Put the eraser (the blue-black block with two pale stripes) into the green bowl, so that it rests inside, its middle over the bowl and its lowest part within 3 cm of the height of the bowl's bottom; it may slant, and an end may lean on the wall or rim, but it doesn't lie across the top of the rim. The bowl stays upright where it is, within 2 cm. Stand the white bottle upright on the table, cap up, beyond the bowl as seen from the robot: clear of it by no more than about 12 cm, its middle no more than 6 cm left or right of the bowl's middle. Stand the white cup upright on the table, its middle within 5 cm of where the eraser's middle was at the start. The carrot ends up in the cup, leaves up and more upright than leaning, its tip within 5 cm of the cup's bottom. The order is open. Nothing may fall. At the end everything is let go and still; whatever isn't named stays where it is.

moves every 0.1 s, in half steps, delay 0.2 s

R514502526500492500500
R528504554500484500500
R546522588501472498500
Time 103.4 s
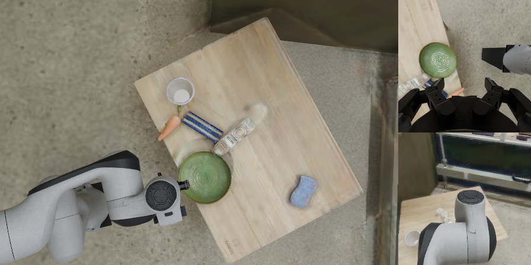C585 R472800233495600499403495475085e362711204

R560542614500464500500
R565578624501460503500
R567606623502458507500
R565626618501456509500
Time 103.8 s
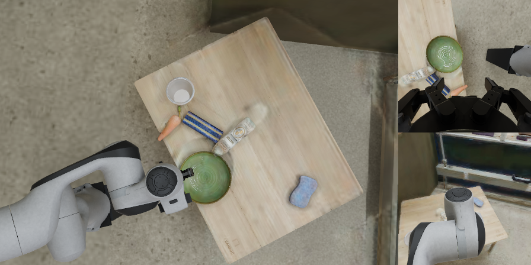C585 R478802245501600499408500462085e370708205

R564634613501456509500
R562634613500458506500
R562630615501458504500
R562628615501456504500
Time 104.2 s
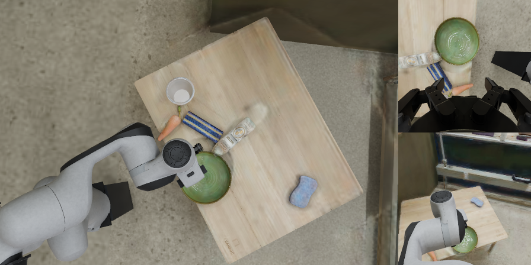C585 R487819261500600499418500443085e391704213

R563626611501456503500
R566626608499456502500
R567628606497456501500
R557612592497462501500
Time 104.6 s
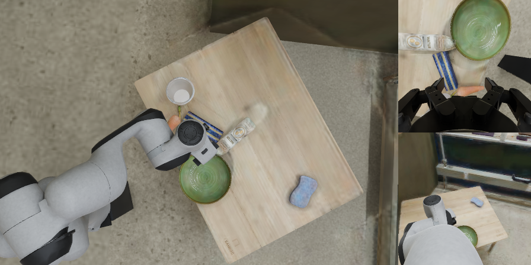C585 R494836276500600501431500428085e412706223

R548596580499468502500
R537570557500476500500
R529548540500482500500
R519526524498488499500
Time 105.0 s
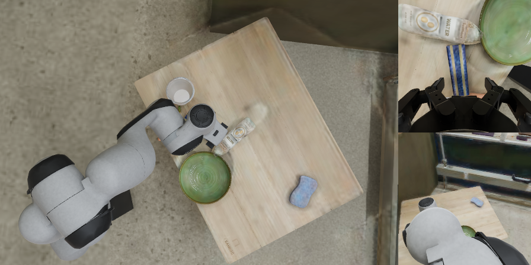C585 R500850288499600500442500418085e427713232

R512514515498490499500
R506508508499492497500
R502508505500494500500
R501510504500494500500
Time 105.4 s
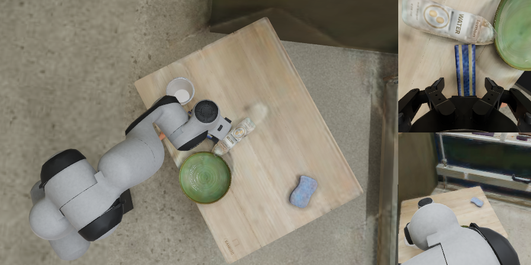C585 R503852290500600500445500417085e432715234

R501510504
R501510504
R501508504
R503508503
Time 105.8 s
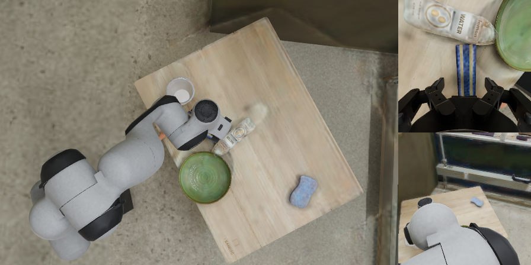C585 R502852290500600500447500415085e432716234

R504504501
R504502501
hold
hold
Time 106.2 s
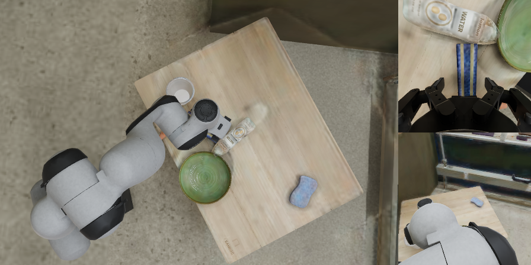C585 R502853291499600500447500415085e433716235

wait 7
R498494495
R494492492
R491488490
R487484489500498500500
R487508489
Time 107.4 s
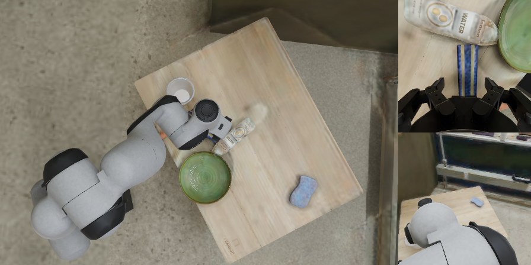C585 R503853291500600500447500415085e433716234

R487534489
R486554491
R490570492
R493568495
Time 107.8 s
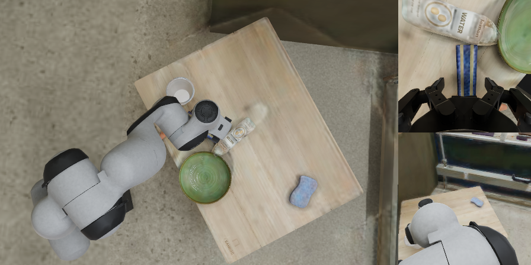C585 R502855290500600500448500415085e434717235

R498562495
R500544494
R504530495
R506514496
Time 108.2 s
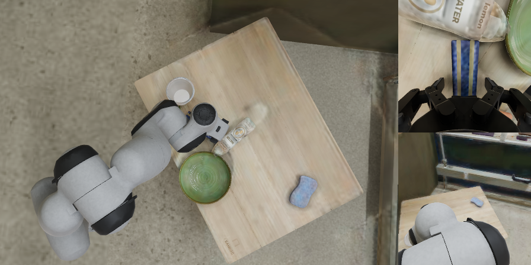C585 R501865290499600501449500414085e438720237

R507506498
R507502498
R507500498
R507500498497504497460
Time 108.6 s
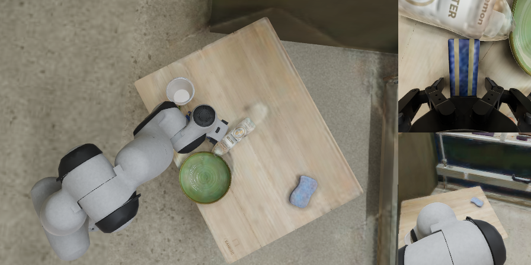C585 R501867290499600501449500414085e439721237

R507502498497504497460
R504502499499504497460
R501502503498502499460
R499502504500502500460
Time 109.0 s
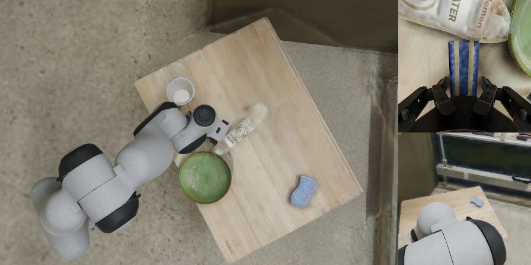C585 R502867289500600500448500414054e439721238

R497502503500500500460
R497502501500500500460
R497502501500500500460
hold
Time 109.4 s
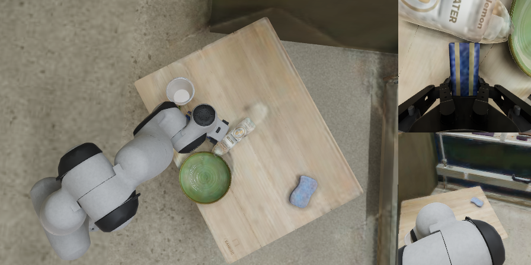C585 R502866289500600500448500414048e439721238

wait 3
R495474502
R490446505
R483408500499498502490
R474372495499496502490
R459354467499484502490
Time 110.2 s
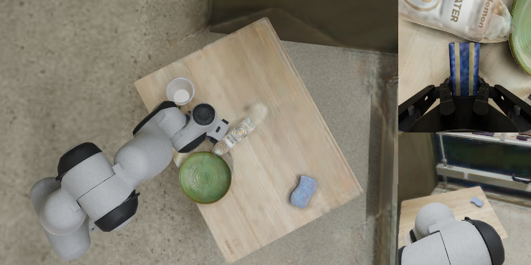C585 R502865290501600500449500414048e437720237

R446352437501470503490
R429368393501454503490
R418386359501446504490
R426414343499440504490
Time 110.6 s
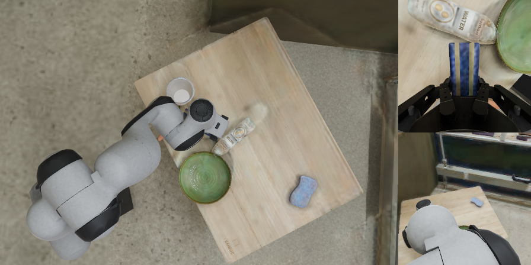C585 R499847288501600500458501409048e426712231

R434434342499438502490
R469474352499438502490
R500510360501438503490
R531544369501438503490
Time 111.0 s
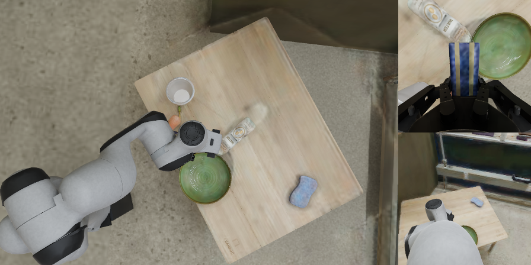C585 R493838267501600499487499401048e413706222

R556566376501438503490
R557568397501446503490
R552566418501454503490
R539548448501466503490
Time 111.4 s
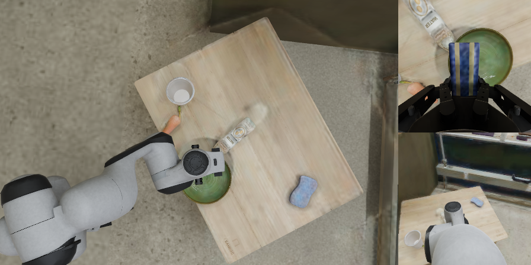C585 R499844248501600500517499401048e414706219

R531530471501476503490
R520510486502484501490
R513498494502488501490
R506492494502492501490
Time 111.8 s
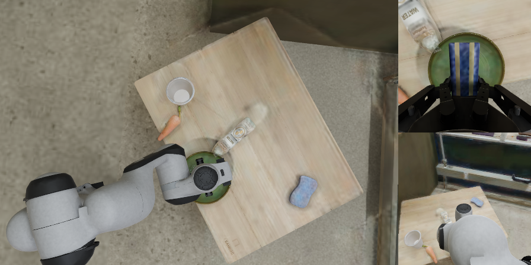C585 R503852242500600499529499404048e422708220

R505492493502494501490
R503492492
R501492492
R500494494
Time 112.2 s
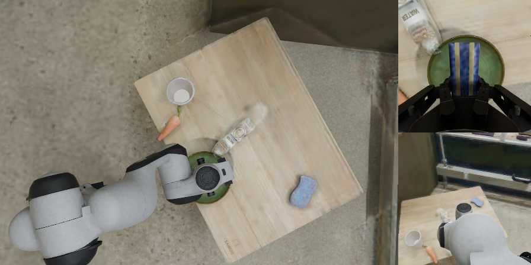C585 R504852242500600499530499405048e423709220

R499494496
R496494501
R494494504
R494496506
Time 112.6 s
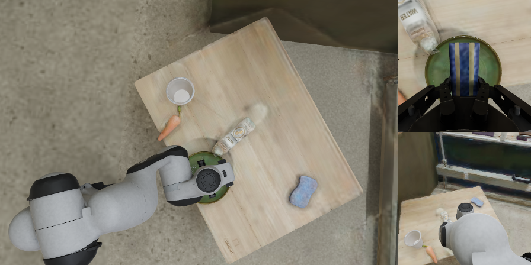C585 R505851240500600500532500405048e423709219

R494496504
R496494501
R498494499
R499494497
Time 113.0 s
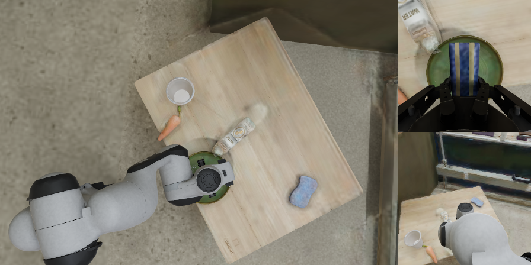C585 R504851241499600500532500405048e423709219

R499496497
hold
hold
hold
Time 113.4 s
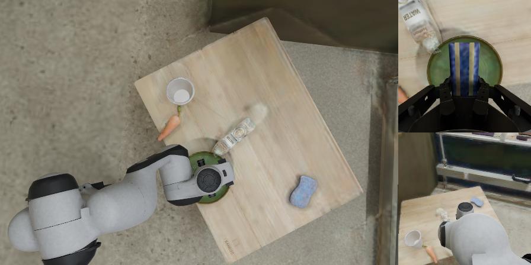C585 R504851241499600500532500405048e423709219

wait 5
R496520499
R497538497
R499550497
R505560498
R509560499
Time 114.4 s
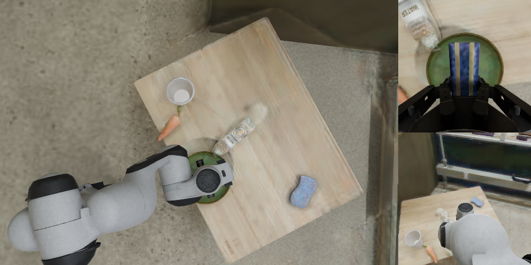C585 R503852240498600500532500405048e424709219

R513556500
R515544501
R516532501
R516522501
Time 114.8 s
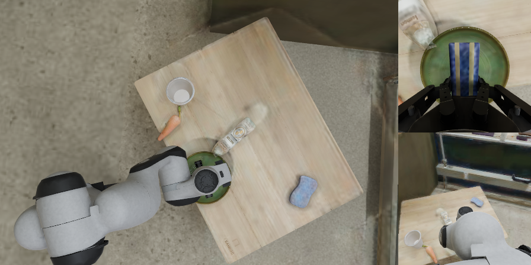C585 R502858240498600500532501405048e427710220

R515520501
R513520500499500497520
R513520500499500497520
R513520500499500497520
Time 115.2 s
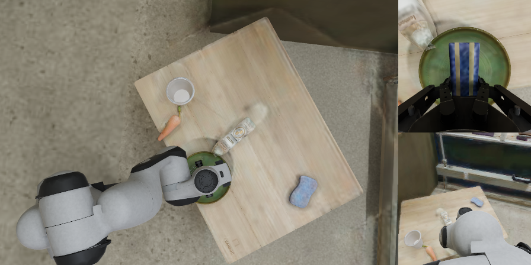C585 R502858240499600500532501405048e429711220

R511516500498500499514
R511508500
R511500500
R508494501
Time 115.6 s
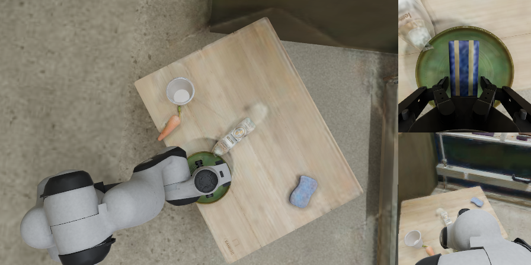C585 R503862240499600500532501405068e431712221

R502492501
R497492501
R495494502
R493494502
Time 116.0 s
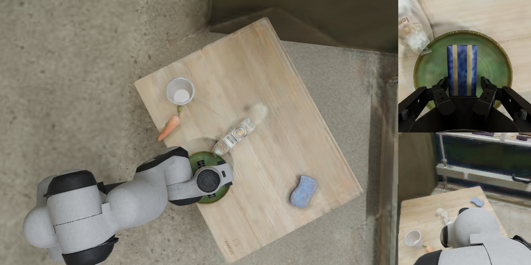C585 R504862240500600500532500405068e432713221

R493494502
R493472502
R494448500
R498416506503496499500
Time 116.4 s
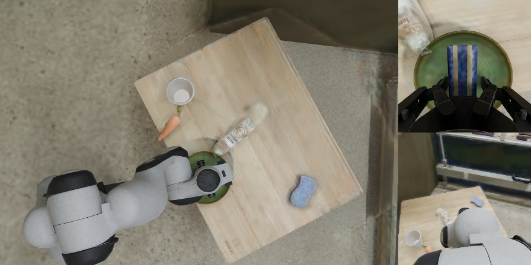C585 R504861240500600500532500405068e431712221

R502390511503494497500
R518390538508484490517
R530400566512476483517
R546440599516466478515
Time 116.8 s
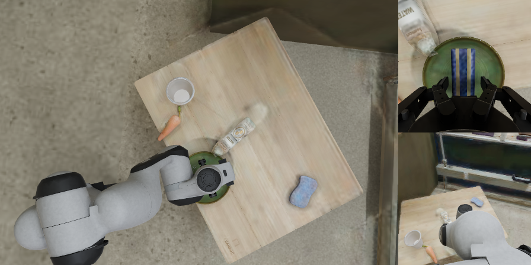C585 R507850242503600500533499406070e425709220

R557480622519460477500
R570516634520458473500
R580542636520458473500
R576554617517464476500
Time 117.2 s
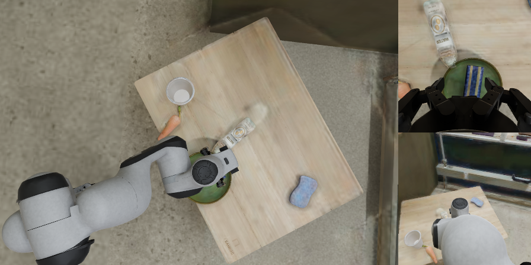C585 R514840257516598509549500413085e421708221

R568556596515470482500
R554546565510480489500
R542532542509486493500
R531516519506492496500
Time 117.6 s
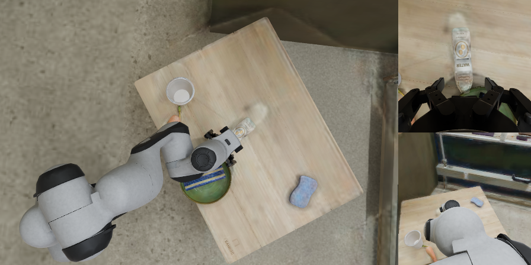C585 R522846273524595519562499422085e430712225

R523506508506494496500
R516502503505496498500
R510502501
R508504503
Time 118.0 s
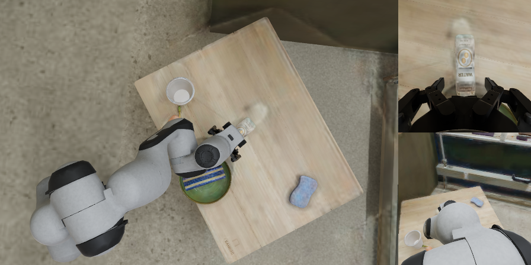C585 R525848275526595520564499423085e434715226

R508504503
R508506501
R506506500
R504506501
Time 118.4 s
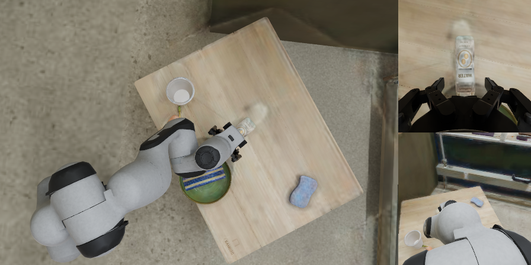C585 R526848275526594522565500424085e435715226

R501506503
R501502503
hold
hold
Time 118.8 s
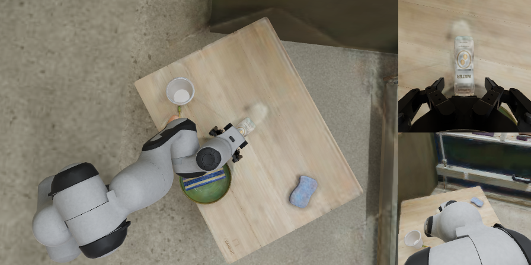C585 R526849275526594522565500424085e436716226

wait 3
R504522506
R513548511
R520566515
R524578521
R524576521
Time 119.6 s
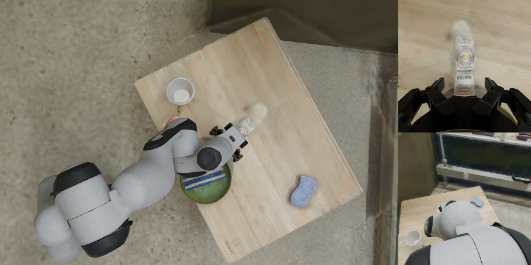C585 R527852276526594523565501424085e439718226

R523566519
R521548514
R518532508
R513514505
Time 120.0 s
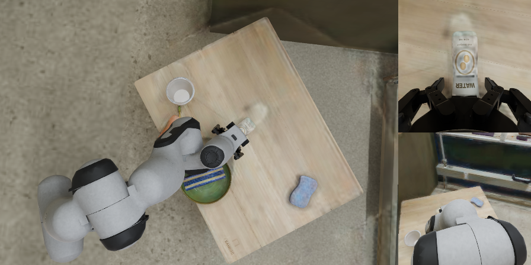C585 R529863278525594524564502423085e447724229

R510504501495498496500
R507500498495498496500
R505500498494498498500
hold
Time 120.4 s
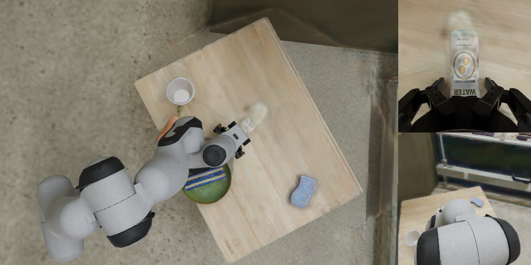C585 R530864279525594523564502423085e449726230

hold
R502500501498500499460
R499500502500500500460
R499500502500502500460
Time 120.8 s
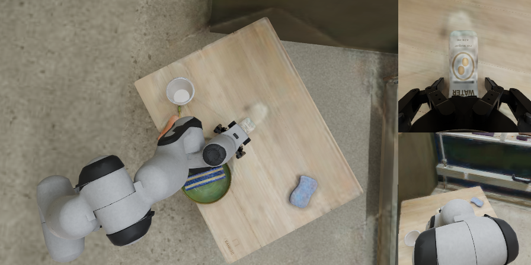C585 R531864279526594522566500424083e448726230

R500500500500502500460
R500500500500502500460
R498500499500500500460
R498500499500500500460
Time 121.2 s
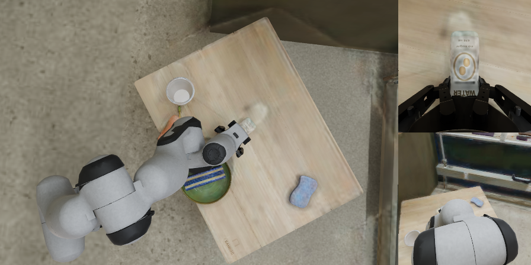C585 R531864279526594522565500424049e448726231

R498500499500500500460
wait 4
R500490500
R500480500
R510474508
R519468517
R529460525
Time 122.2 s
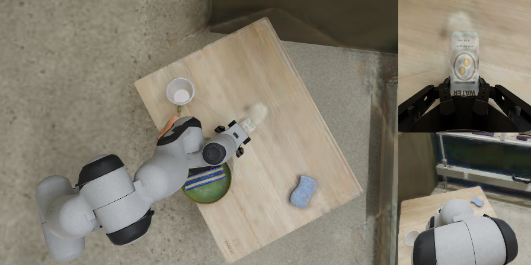C585 R532863279526594522565500424049e448726231

R536452531
R533436528
R525424519497498503490
R516416501487492508490
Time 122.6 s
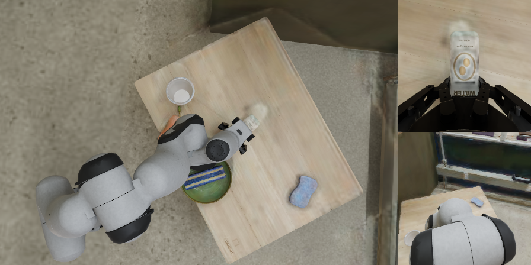C585 R536859284527594522565500424049e447725232

R511414487475488510490
R508424471461480516490
R506436464449474518490
R506448458442470520490
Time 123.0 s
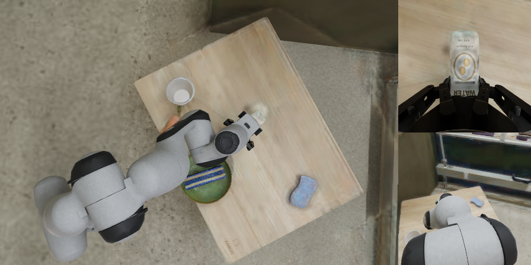C585 R539850282522597514569494428049e443723233

R509458456440468521490
R511464457437468523490
R515470457437466523490
R519476458436466524490
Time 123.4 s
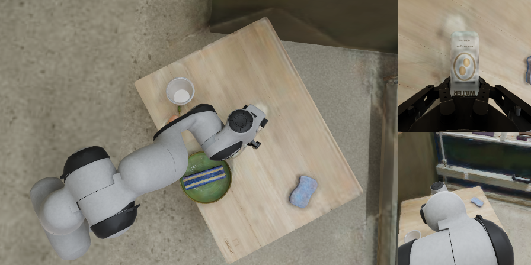C585 R539842275512598486581482444049e441722237

R523480459436464524490
R523488459436462526490
R523492457435462528490
R522498455437464529490
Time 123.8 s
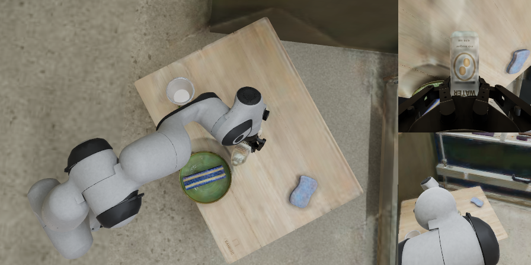C585 R540838267508589455590475465049e443726242

R522502455437464529490
R523502453434464530490
R521502452434464530490
R519502452434466530490
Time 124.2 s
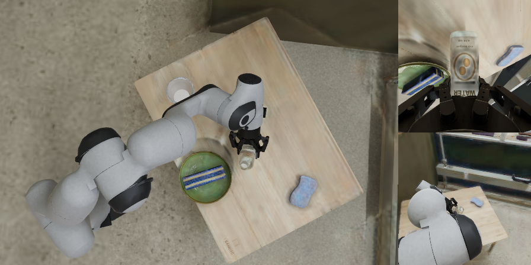C585 R543838259509571430597478491049e447734250

R516500453434466530490
R514498460444472527490
R509496467454478524490
R505494479467488520490
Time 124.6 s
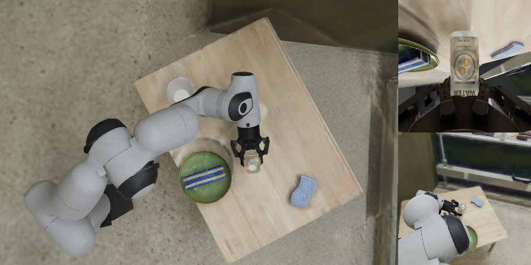C585 R546839252518546413598489514049e449742256

R503490486477492517490
R501488492487498514490
R499486496492500512490
R497488497494500511490
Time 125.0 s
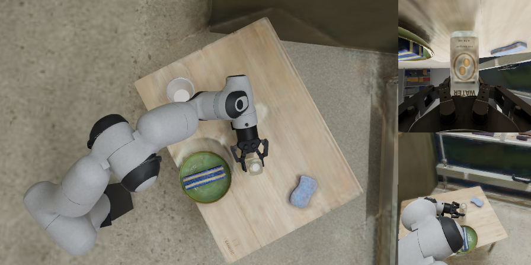C585 R547840249521535409598496521049e449746259

R496488499495502509490
R494490498495502509490
R496492499495502507490
R497498501498502506490
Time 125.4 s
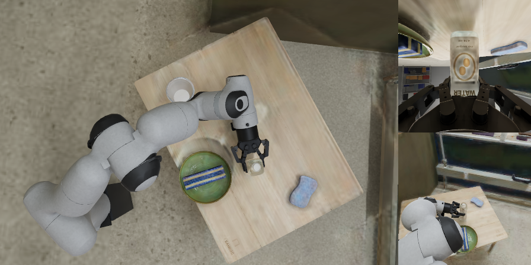C585 R547839249521534408598498521049e449746259

R497502501
R497506501
R496506501
R496506501
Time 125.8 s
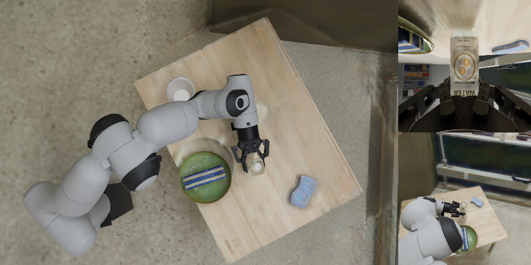C585 R547838249520533408598500522049e449747260

R496504501
hold
hold
hold
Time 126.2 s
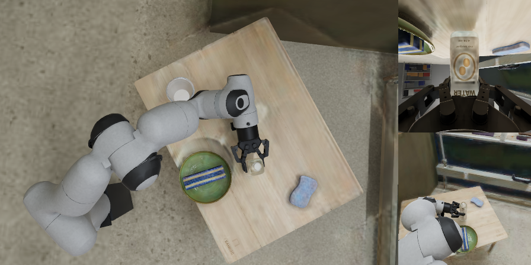C585 R547838249520533408598501521049e450747260

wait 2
R499514497
R501528498
R501538498
R503544499
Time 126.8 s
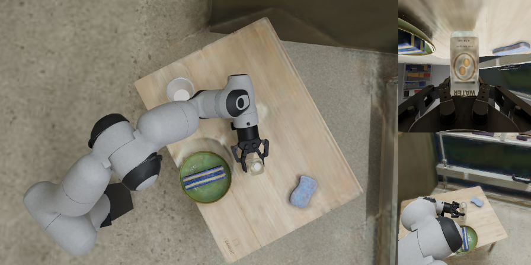C585 R547839249519534408598501520049e450748260

R504542501
R506536502
R507528505504498495490
R507520505506498496490
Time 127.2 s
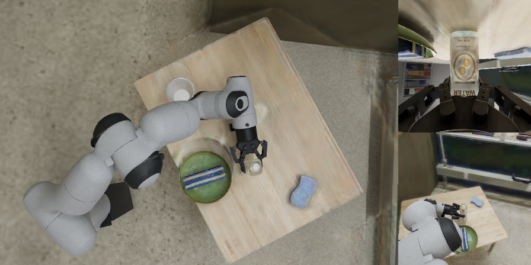C585 R546844248518532407598503520049e451750261

R507516505506498496490
R507512505506498496490
R507512505506498496490
R507512505506500496490
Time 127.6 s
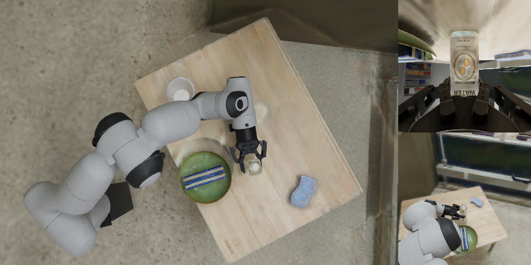C585 R546845248518532407598503520049e451751261

R507512505506500496531
R506512502504500495531
R504512501503500497531
R503510499503500499523
R501506496502500501511
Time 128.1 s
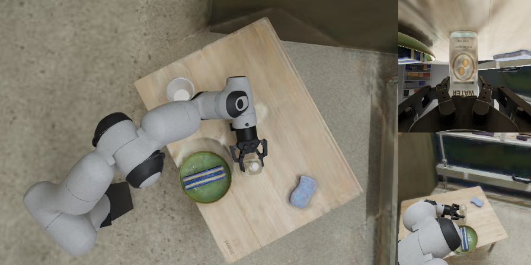C585 R547846249520533408598501521069e451751261

hold
hold
hold
R499498504
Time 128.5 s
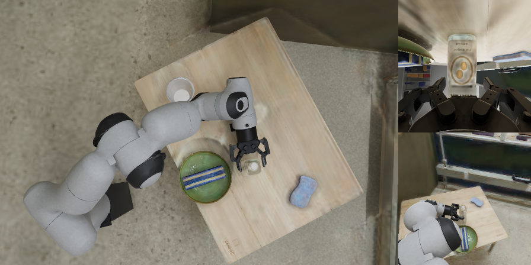C585 R547847248519534408598500521080e451752261

R499496504
R499496504
R498496499
R493484521
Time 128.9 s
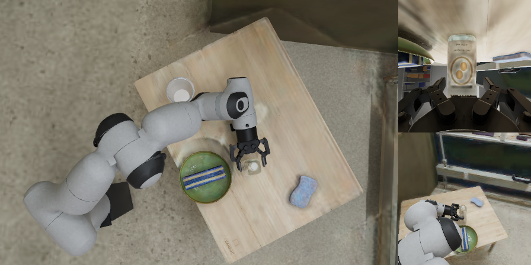C585 R547847249519534408598500521080e452752261

R490474541
R481456574
R473442596
R459438613507502505500
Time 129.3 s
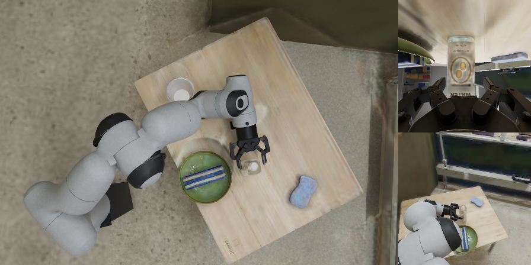C585 R547845253520535409598499521080e451752262

R446440619514502507500
R426448620533502514460
R409452615548502521460
R396454610559502525460
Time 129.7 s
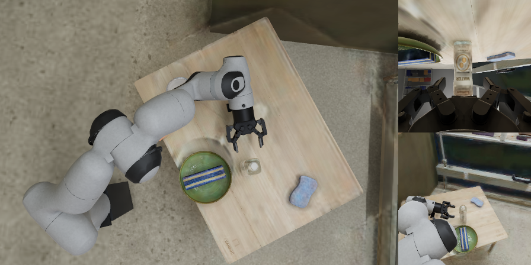C585 R541839271519543412598498520077e448749263

R390454604567502526473
R385460598573500528488
R383466593574500526500
R380470589574500526500
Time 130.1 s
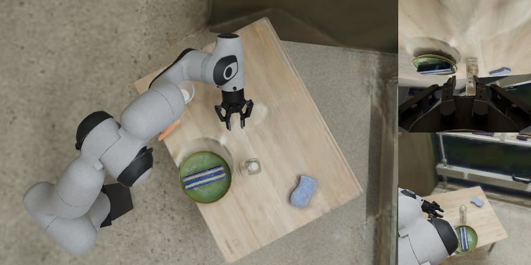C585 R527833291510571431598503517036e442738259

R378474589574500526500
R377482591572500525500
R377488591570500524500
R395496571559498520500
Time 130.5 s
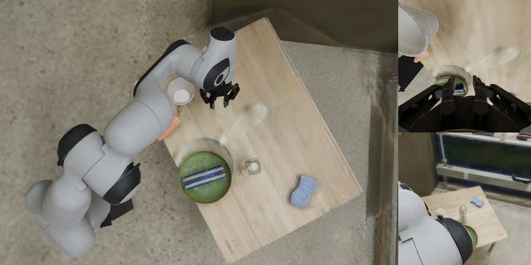C585 R511828309499593464598508517036e437726249

R410504551547498516500
R436508526532498511500
R452510511521498507500
R469510498511498504500
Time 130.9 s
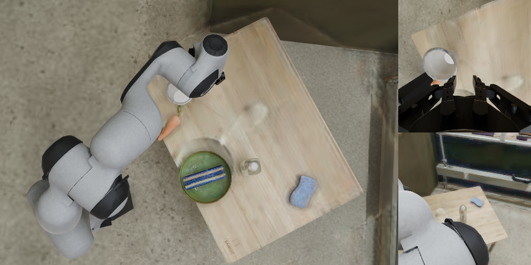C585 R499826322490599492598512519036e432719243

R477508492508496503500
R482508490
R485506488
R485506488
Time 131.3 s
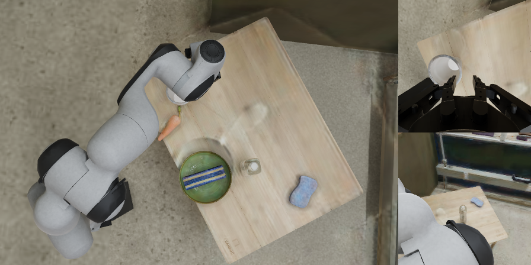C585 R496827323488599496597512519036e431718242

R485504488
R487504489
R491502490
R496500494
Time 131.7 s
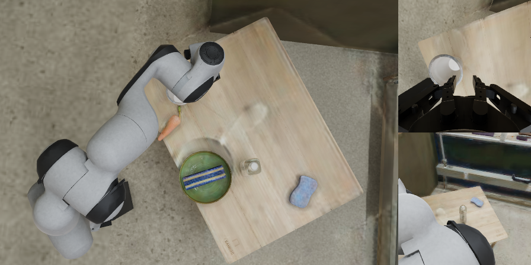C585 R495827322488599497597512520036e430717241

hold
hold
hold
R501502503
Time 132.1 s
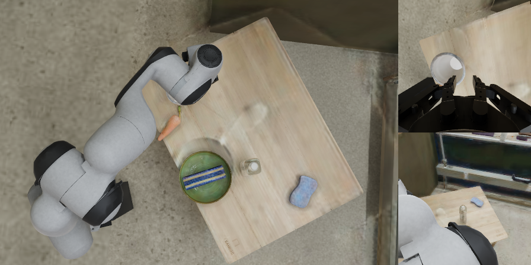C585 R494827321488599497597512521036e429717240

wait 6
R497526503
R490550505
R486568504
R483576505
R488568504
R492554504
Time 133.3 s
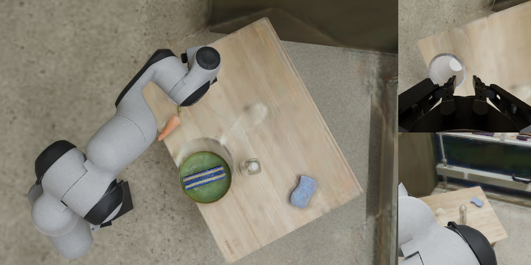C585 R493833321488599498597512521036e430717241

R499536504
R501522503
R501512503
R501508503
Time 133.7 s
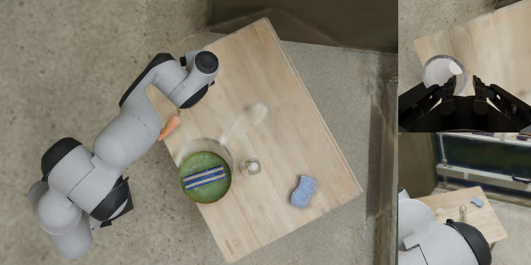C585 R492840322487599499597513521036e432719243

R501506503
R501506503
R501506503497502497464
R502506501497502497464
R502506501497502497466
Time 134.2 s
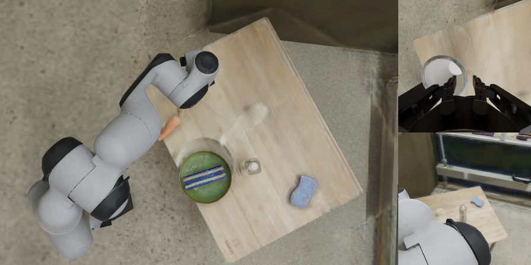C585 R492840322487599499597513521034e433719243

R503504499496500499481
R503502499498500499494
R503502499498500499494
R503502497498500499494
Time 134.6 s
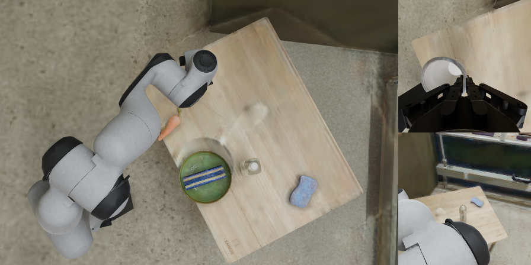C585 R491841322488599498597512521006e433720243

R503502497
R503502497
R503502497
R503502497
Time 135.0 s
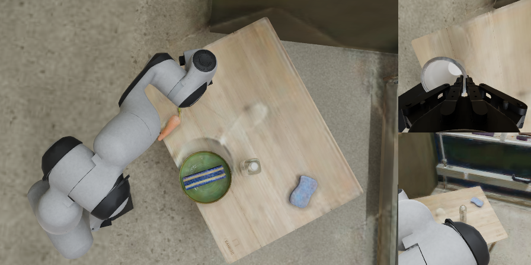C585 R492841322488599497597512521006e433720243

R503478497
R503452497
R512428485
R518404472
R537402441
R554408413
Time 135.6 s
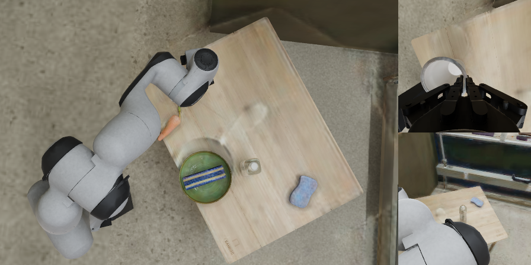C585 R494837322489599496597512520006e432719242

R569436388
R574464378503496503494
R572498377504496506494
R567522381504496506494
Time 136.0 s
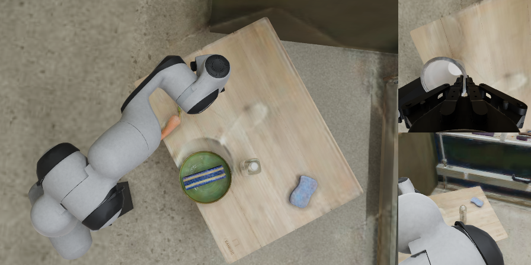C585 R507828306490599496598510519006e432716237

R548528405504496506494
R539528431505496504494
R523520464506494502494
R514510484506494500494
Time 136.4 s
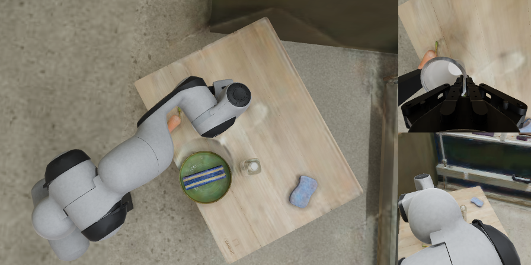C585 R516832291488599495598513518006e434717234

R505500498506494500494
R501492503506494500494
R499488504506494500494
R499488504506494500494
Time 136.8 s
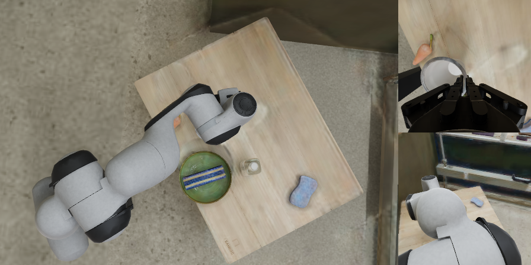C585 R518835288488599495598513518006e436718233

R499488504506494500494
R499488504506494500494
R499488504506496500494
R497488503
R494488504
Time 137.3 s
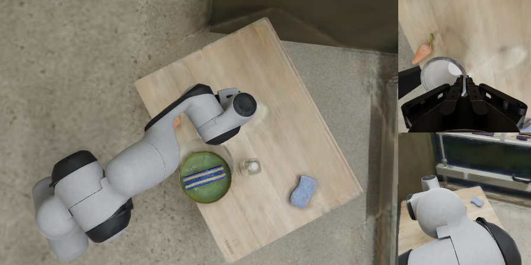C585 R519835288488599495597513520006e436718233

R492490504
R492492504
R491496501
R492500499
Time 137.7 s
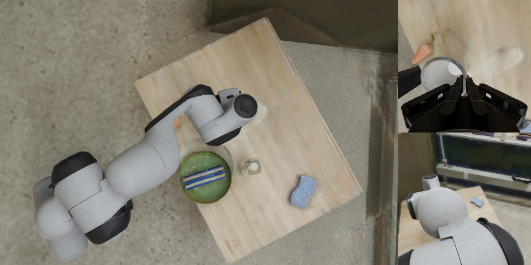C585 R519833289488599497597512521006e436717232

R492504497
R495504496
R497502497
hold
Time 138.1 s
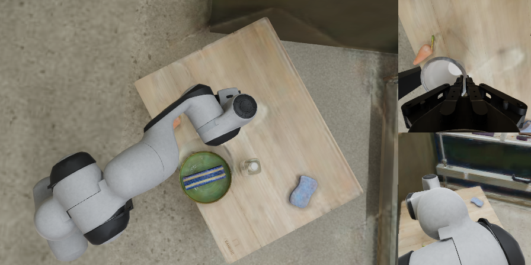C585 R518833289488599497597513521006e436717232

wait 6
R500516500
R500530500
R502540501
R506548502
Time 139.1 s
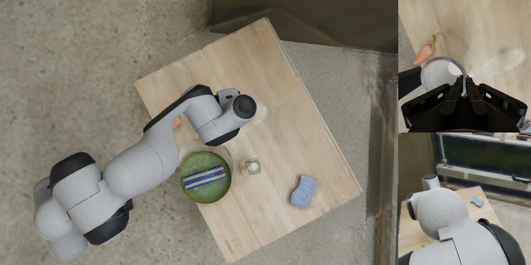C585 R517834288487599497597513521006e436717232

R509546503
R511542506
R513534506
R513526506
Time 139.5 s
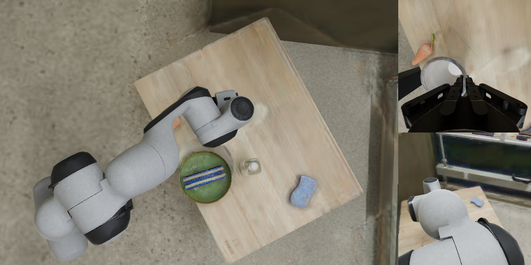C585 R516838288487599497597513521006e436717232

R513518505
R513514505
R513514505499500497522
R513514505499500497522
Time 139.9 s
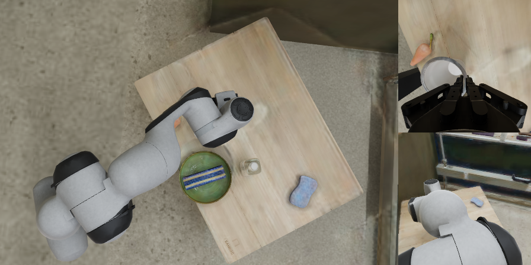C585 R516840288487599498597513521006e437718233

R513514505499500497522
R509512503498500499511
R510508501
R508502501
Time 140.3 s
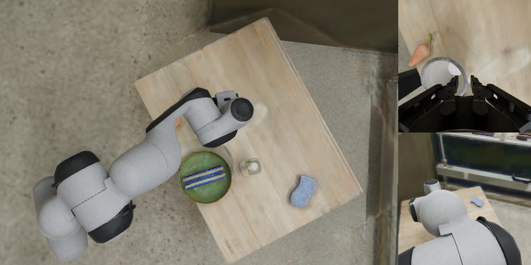C585 R517841288488599498597513521028e438719233

R508498501
R504496499
hold
R497498497
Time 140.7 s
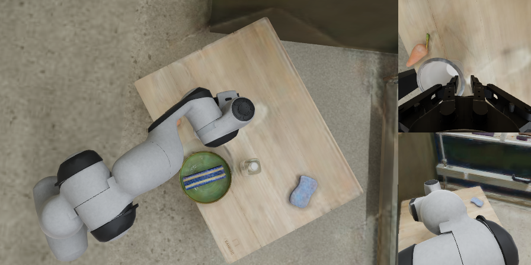C585 R518842289488599498597512521028e439719233

R496498499
R498476499
R500452500
R499416502498504499500
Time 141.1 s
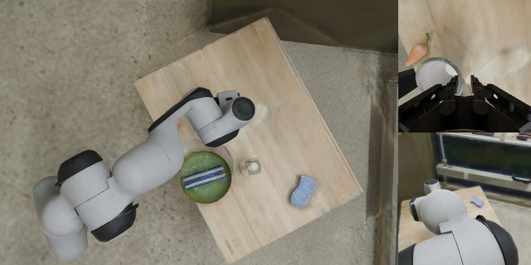C585 R519841289488599497597512521028e439719233

R497386503496506499500
R477360505491516497540
R459346509487524495540
R428362517482532492540
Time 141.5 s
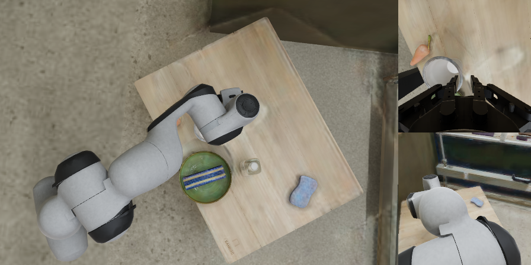C585 R520827289488599495598512515035e434716232

R402382525480536491531
R371426531478540490519
R348462536477540492508
R339498531475542491500
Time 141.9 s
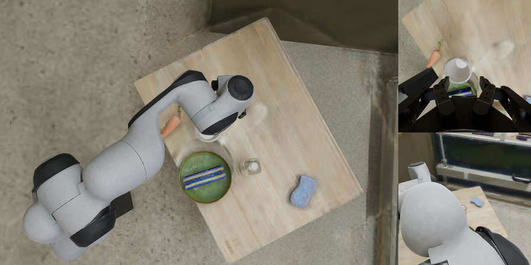C585 R511811293491599488600509497072e426712231

R339518524475542491500
R366552513475542491500
R392578505475542491500
R425614495475542491500
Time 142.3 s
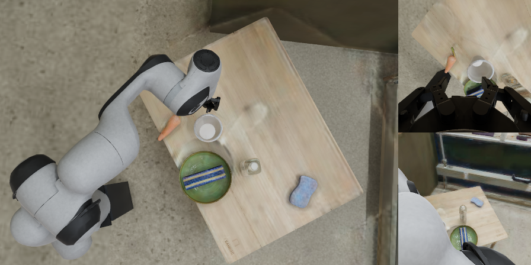C585 R490812301491597478597503474072e419710233

R449642493477542492500
R466662501480542491500
R473674505479542493500
R476650509483534494500
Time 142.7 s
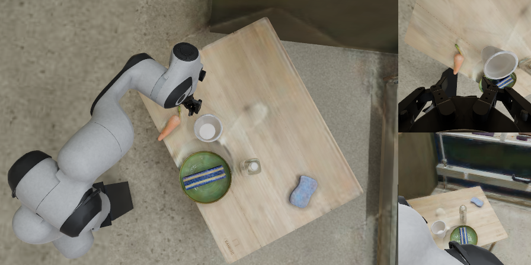C585 R480828300490594467588493453072e421712237

R480622510487528495500
R489578513492518497500
R498544512495514496500
R502516511499508496500
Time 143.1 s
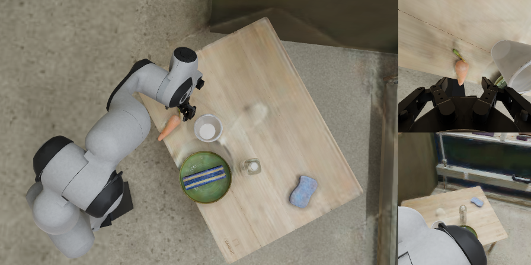C585 R476850300486591460579486440072e430719245

R503502510
R500498506
R498498506
R497500503
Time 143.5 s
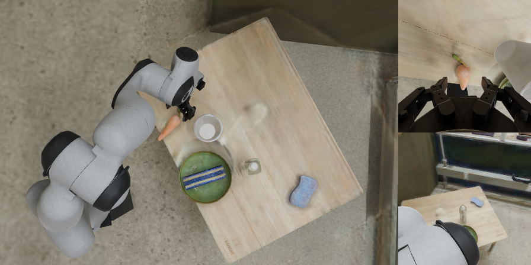C585 R477852301486590460576484438072e432721247

R497500503
hold
hold
hold
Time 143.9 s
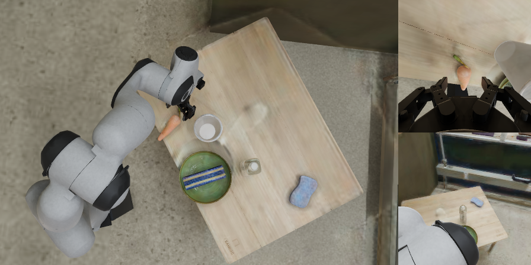C585 R477852301487591460577484438072e432721247

R497500497
R498498495
R497498497
R497498497
R497498497
R497498497
R499498497
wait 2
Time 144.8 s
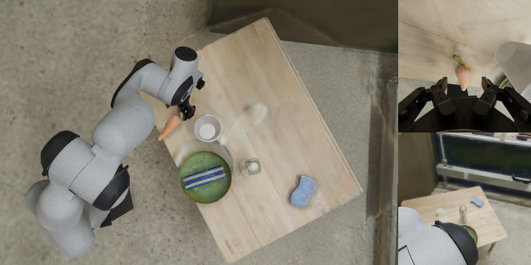C585 R476852301487591460577484438072e432721247

hold
hold
hold
hold
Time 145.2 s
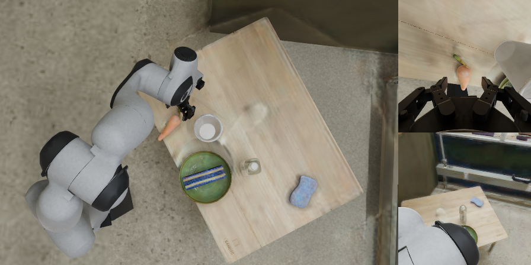C585 R477852301487591460577484438072e431721247

R497522490
R492544480
R490560473
R491568471
R494564475
R498558482
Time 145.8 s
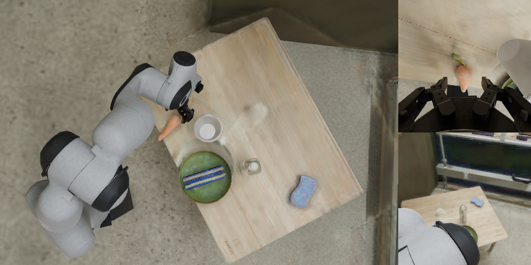C585 R475857298487591461576485437072e432721247

R501548490
R506538496
R509526499
R510520501
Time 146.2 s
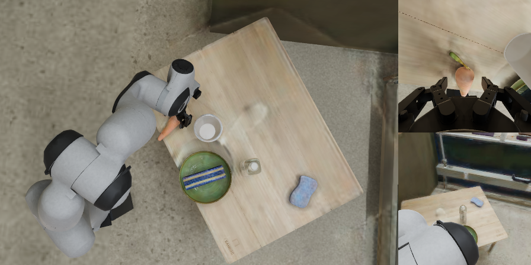C585 R473863295486591461576485437072e433722248

R510516501
R509514503
R509514503
R509514503
R508514503497500501460
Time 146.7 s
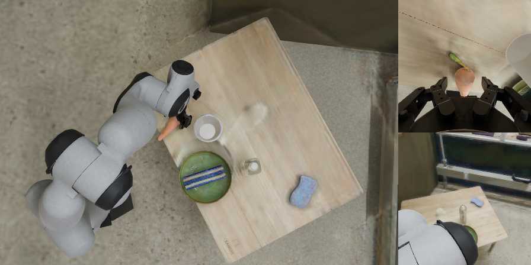C585 R473863295486591461576485437072e434723248

R507512505499500502460
R506508506499500502460
R504504508500500500460
R500498506500500500460
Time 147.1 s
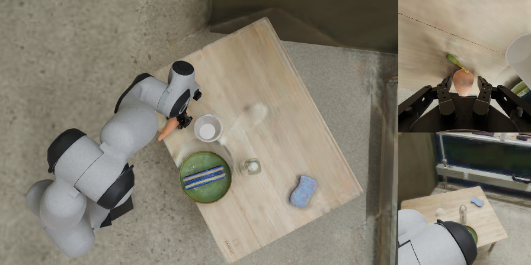C585 R474865294486591460576484438041e434723249

R498494506500500500463
R498494506500500500463
R498494506500500500464
R496494505
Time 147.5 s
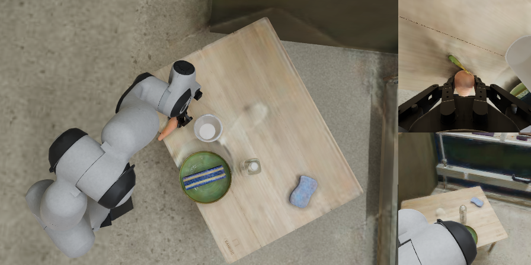C585 R475865294486591460576484437037e435724249

R497496503
R495496502
R495496502
R496470501
R498444499
R499408496500506494490
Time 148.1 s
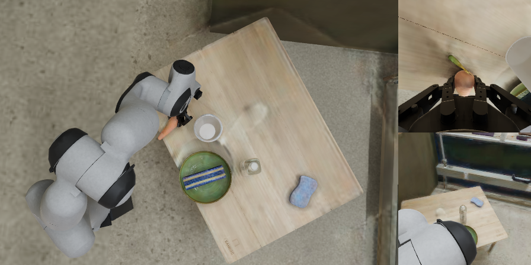C585 R474865295487591461576484438037e434723248

R500376494502514488490
R500358489504528476490
R497352484506538466490
R491356478506546458490
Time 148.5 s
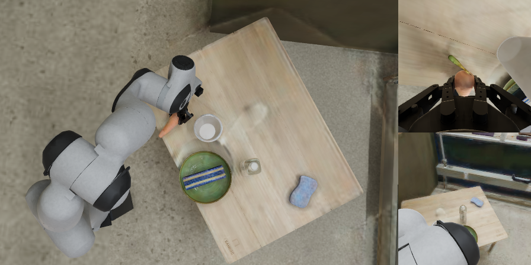C585 R478851298492592462570478432037e428718244

R486364474508548454490
R485370471507550449490
R487372470506550447490
R489374471504550446490
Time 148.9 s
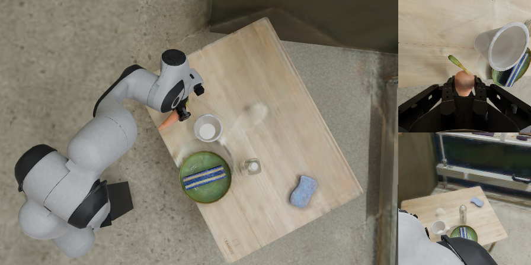C585 R480834298503594466547469418036e418711237

R491376471504550446490
R495378473505550449490
R497380473505550449490
R511398468505550449490
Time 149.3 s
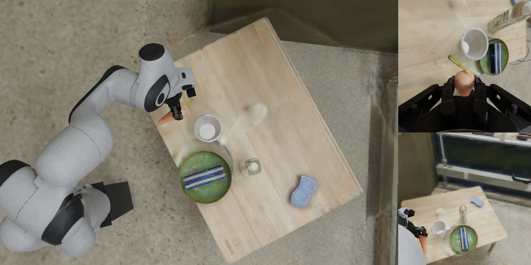C585 R481816297521592466514463408036e408706229

R525412464506550447490
R552442461506550447490
R575464456505550449490
R589486452504552451490
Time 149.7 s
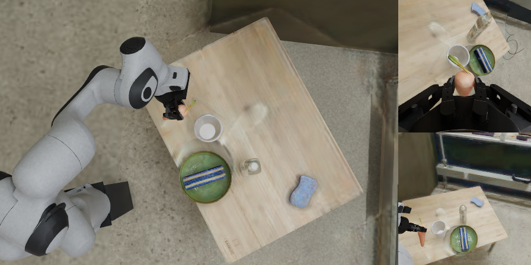C585 R485802294537585462479467408036e402705225

R599500452506554451490
R595526459506554453490
R588546467506552453490
R565558476503544461490
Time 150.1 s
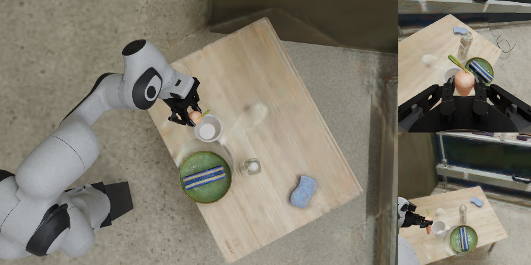C585 R500800287549573453445484418036e406706228

R546560484502536469490
R529546489501526479490
R518528489498518487490
R512508491498512493490
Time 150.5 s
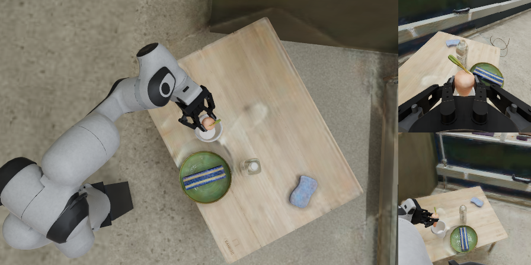C585 R507809285552567446430496428036e413708232

R507496492498506495490
R503490491
R501490490
R500492489
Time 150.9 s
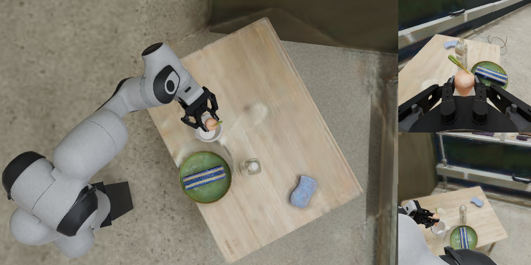C585 R509811285552565445428499431036e416710235

R498494489
R499494491
R498496493
R497496497
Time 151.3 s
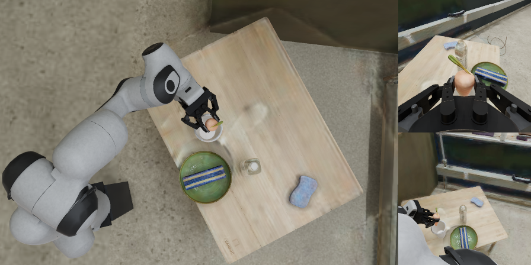C585 R509810284551565443427498432036e416710235

R496496499
R498496499
R498498499
hold
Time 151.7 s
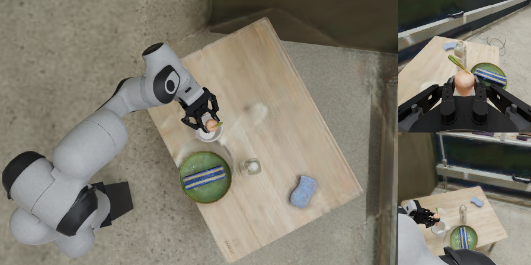C585 R509810284551564443427498432036e416710235

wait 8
R496532501
R494562504
R493594508
R495618515
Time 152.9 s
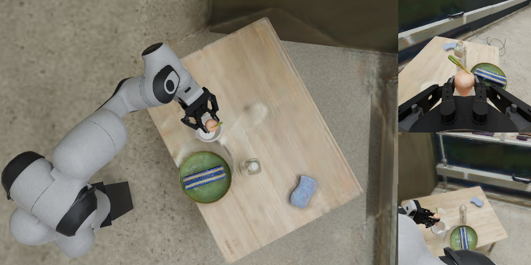C585 R508811283551564443427497432036e417710236

R500630517
R503630516
R507614515
R507598515
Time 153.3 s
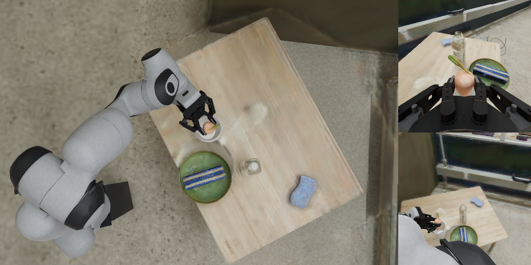C585 R506827283552563442428496431036e422713240

R509574516
R509556518506502500490
R511538518506502500490
R512526521507502498490
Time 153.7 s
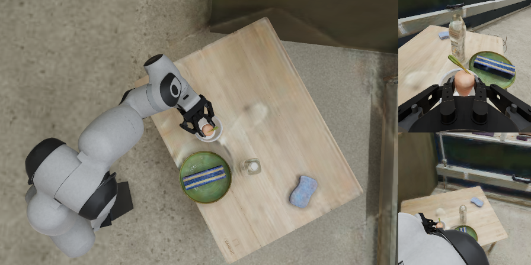C585 R506836283551563442428496431036e426716243

R512520519505502498490
R511518518505502498490
R511520518505502498515
R509520518504502499515
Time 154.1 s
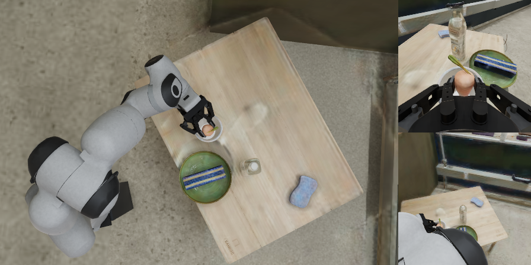C585 R506837283551564442428496431036e427717244

R509520516504502499515
R507516511502502501509
R504512506
R501504503
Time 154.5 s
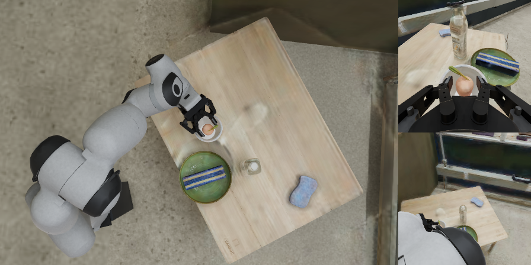C585 R507839285551564443427497432051e428718245

hold
R496500499
R496500499
R496500499
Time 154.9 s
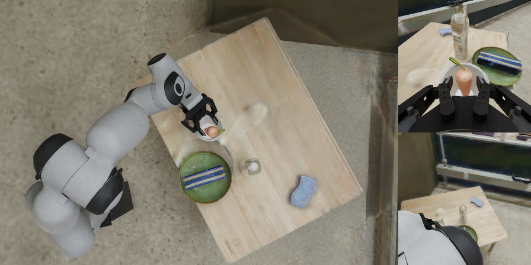C585 R508839286551564443427498432051e428718245

R497500497
R493480502
R489460507
R483428513
R476398515
R464370513
R456352510
R453364503499500504534
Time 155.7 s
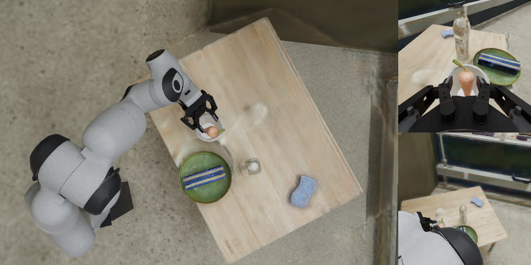C585 R507832289552564443427499432051e425716244

R453382494499500504534
R460416488499500504532
R466444482498500506520
R473470480496500505509
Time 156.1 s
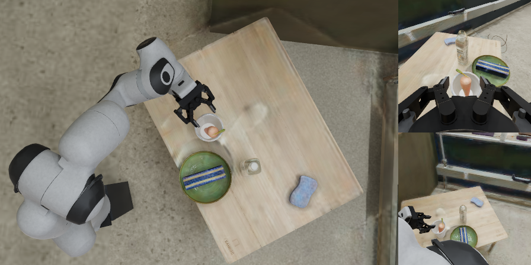C585 R503814292553564444427501432076e418712240

R476482479495500507500
R478486479495500507500
R479486482495500507500
R479484482496500505500
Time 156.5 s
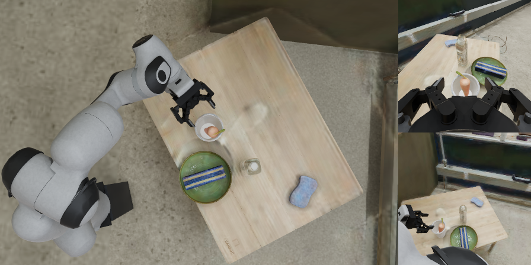C585 R502813291553564444427501432085e416710238

R479484482496500505500
R482484485
R488486487
R494490492
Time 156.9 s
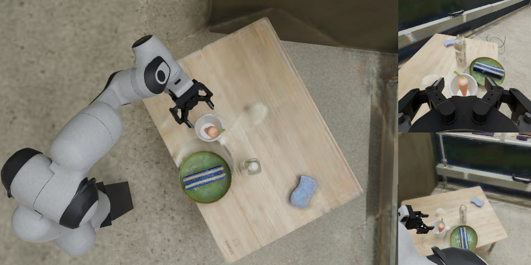C585 R501812290552564443427498432085e415710237

R500496494
R503502497
R504506499
R504508501
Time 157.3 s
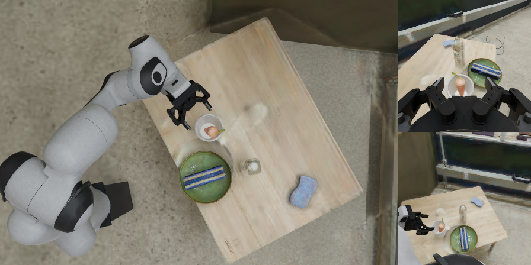C585 R499810289552564443427498431085e413709236

R502506505
R502506507
R504506508
R504506508
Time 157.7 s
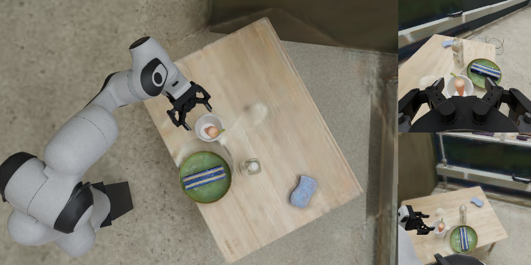C585 R499810288551564443427498432085e414709236

R504506506
R504506506
R504506506
R504504506
R504502506
R505500504
R503498503
hold
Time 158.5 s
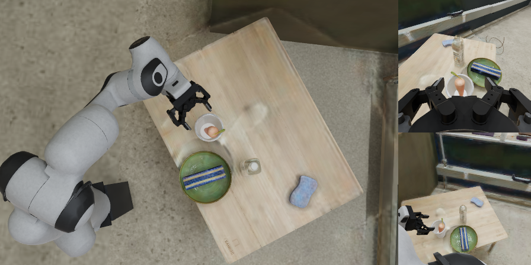C585 R499811289551564443427497431085e414709236

hold
hold
hold
hold
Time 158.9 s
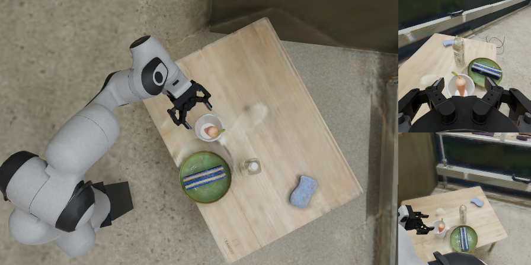C585 R500811289551564443427498431085e414709236

done
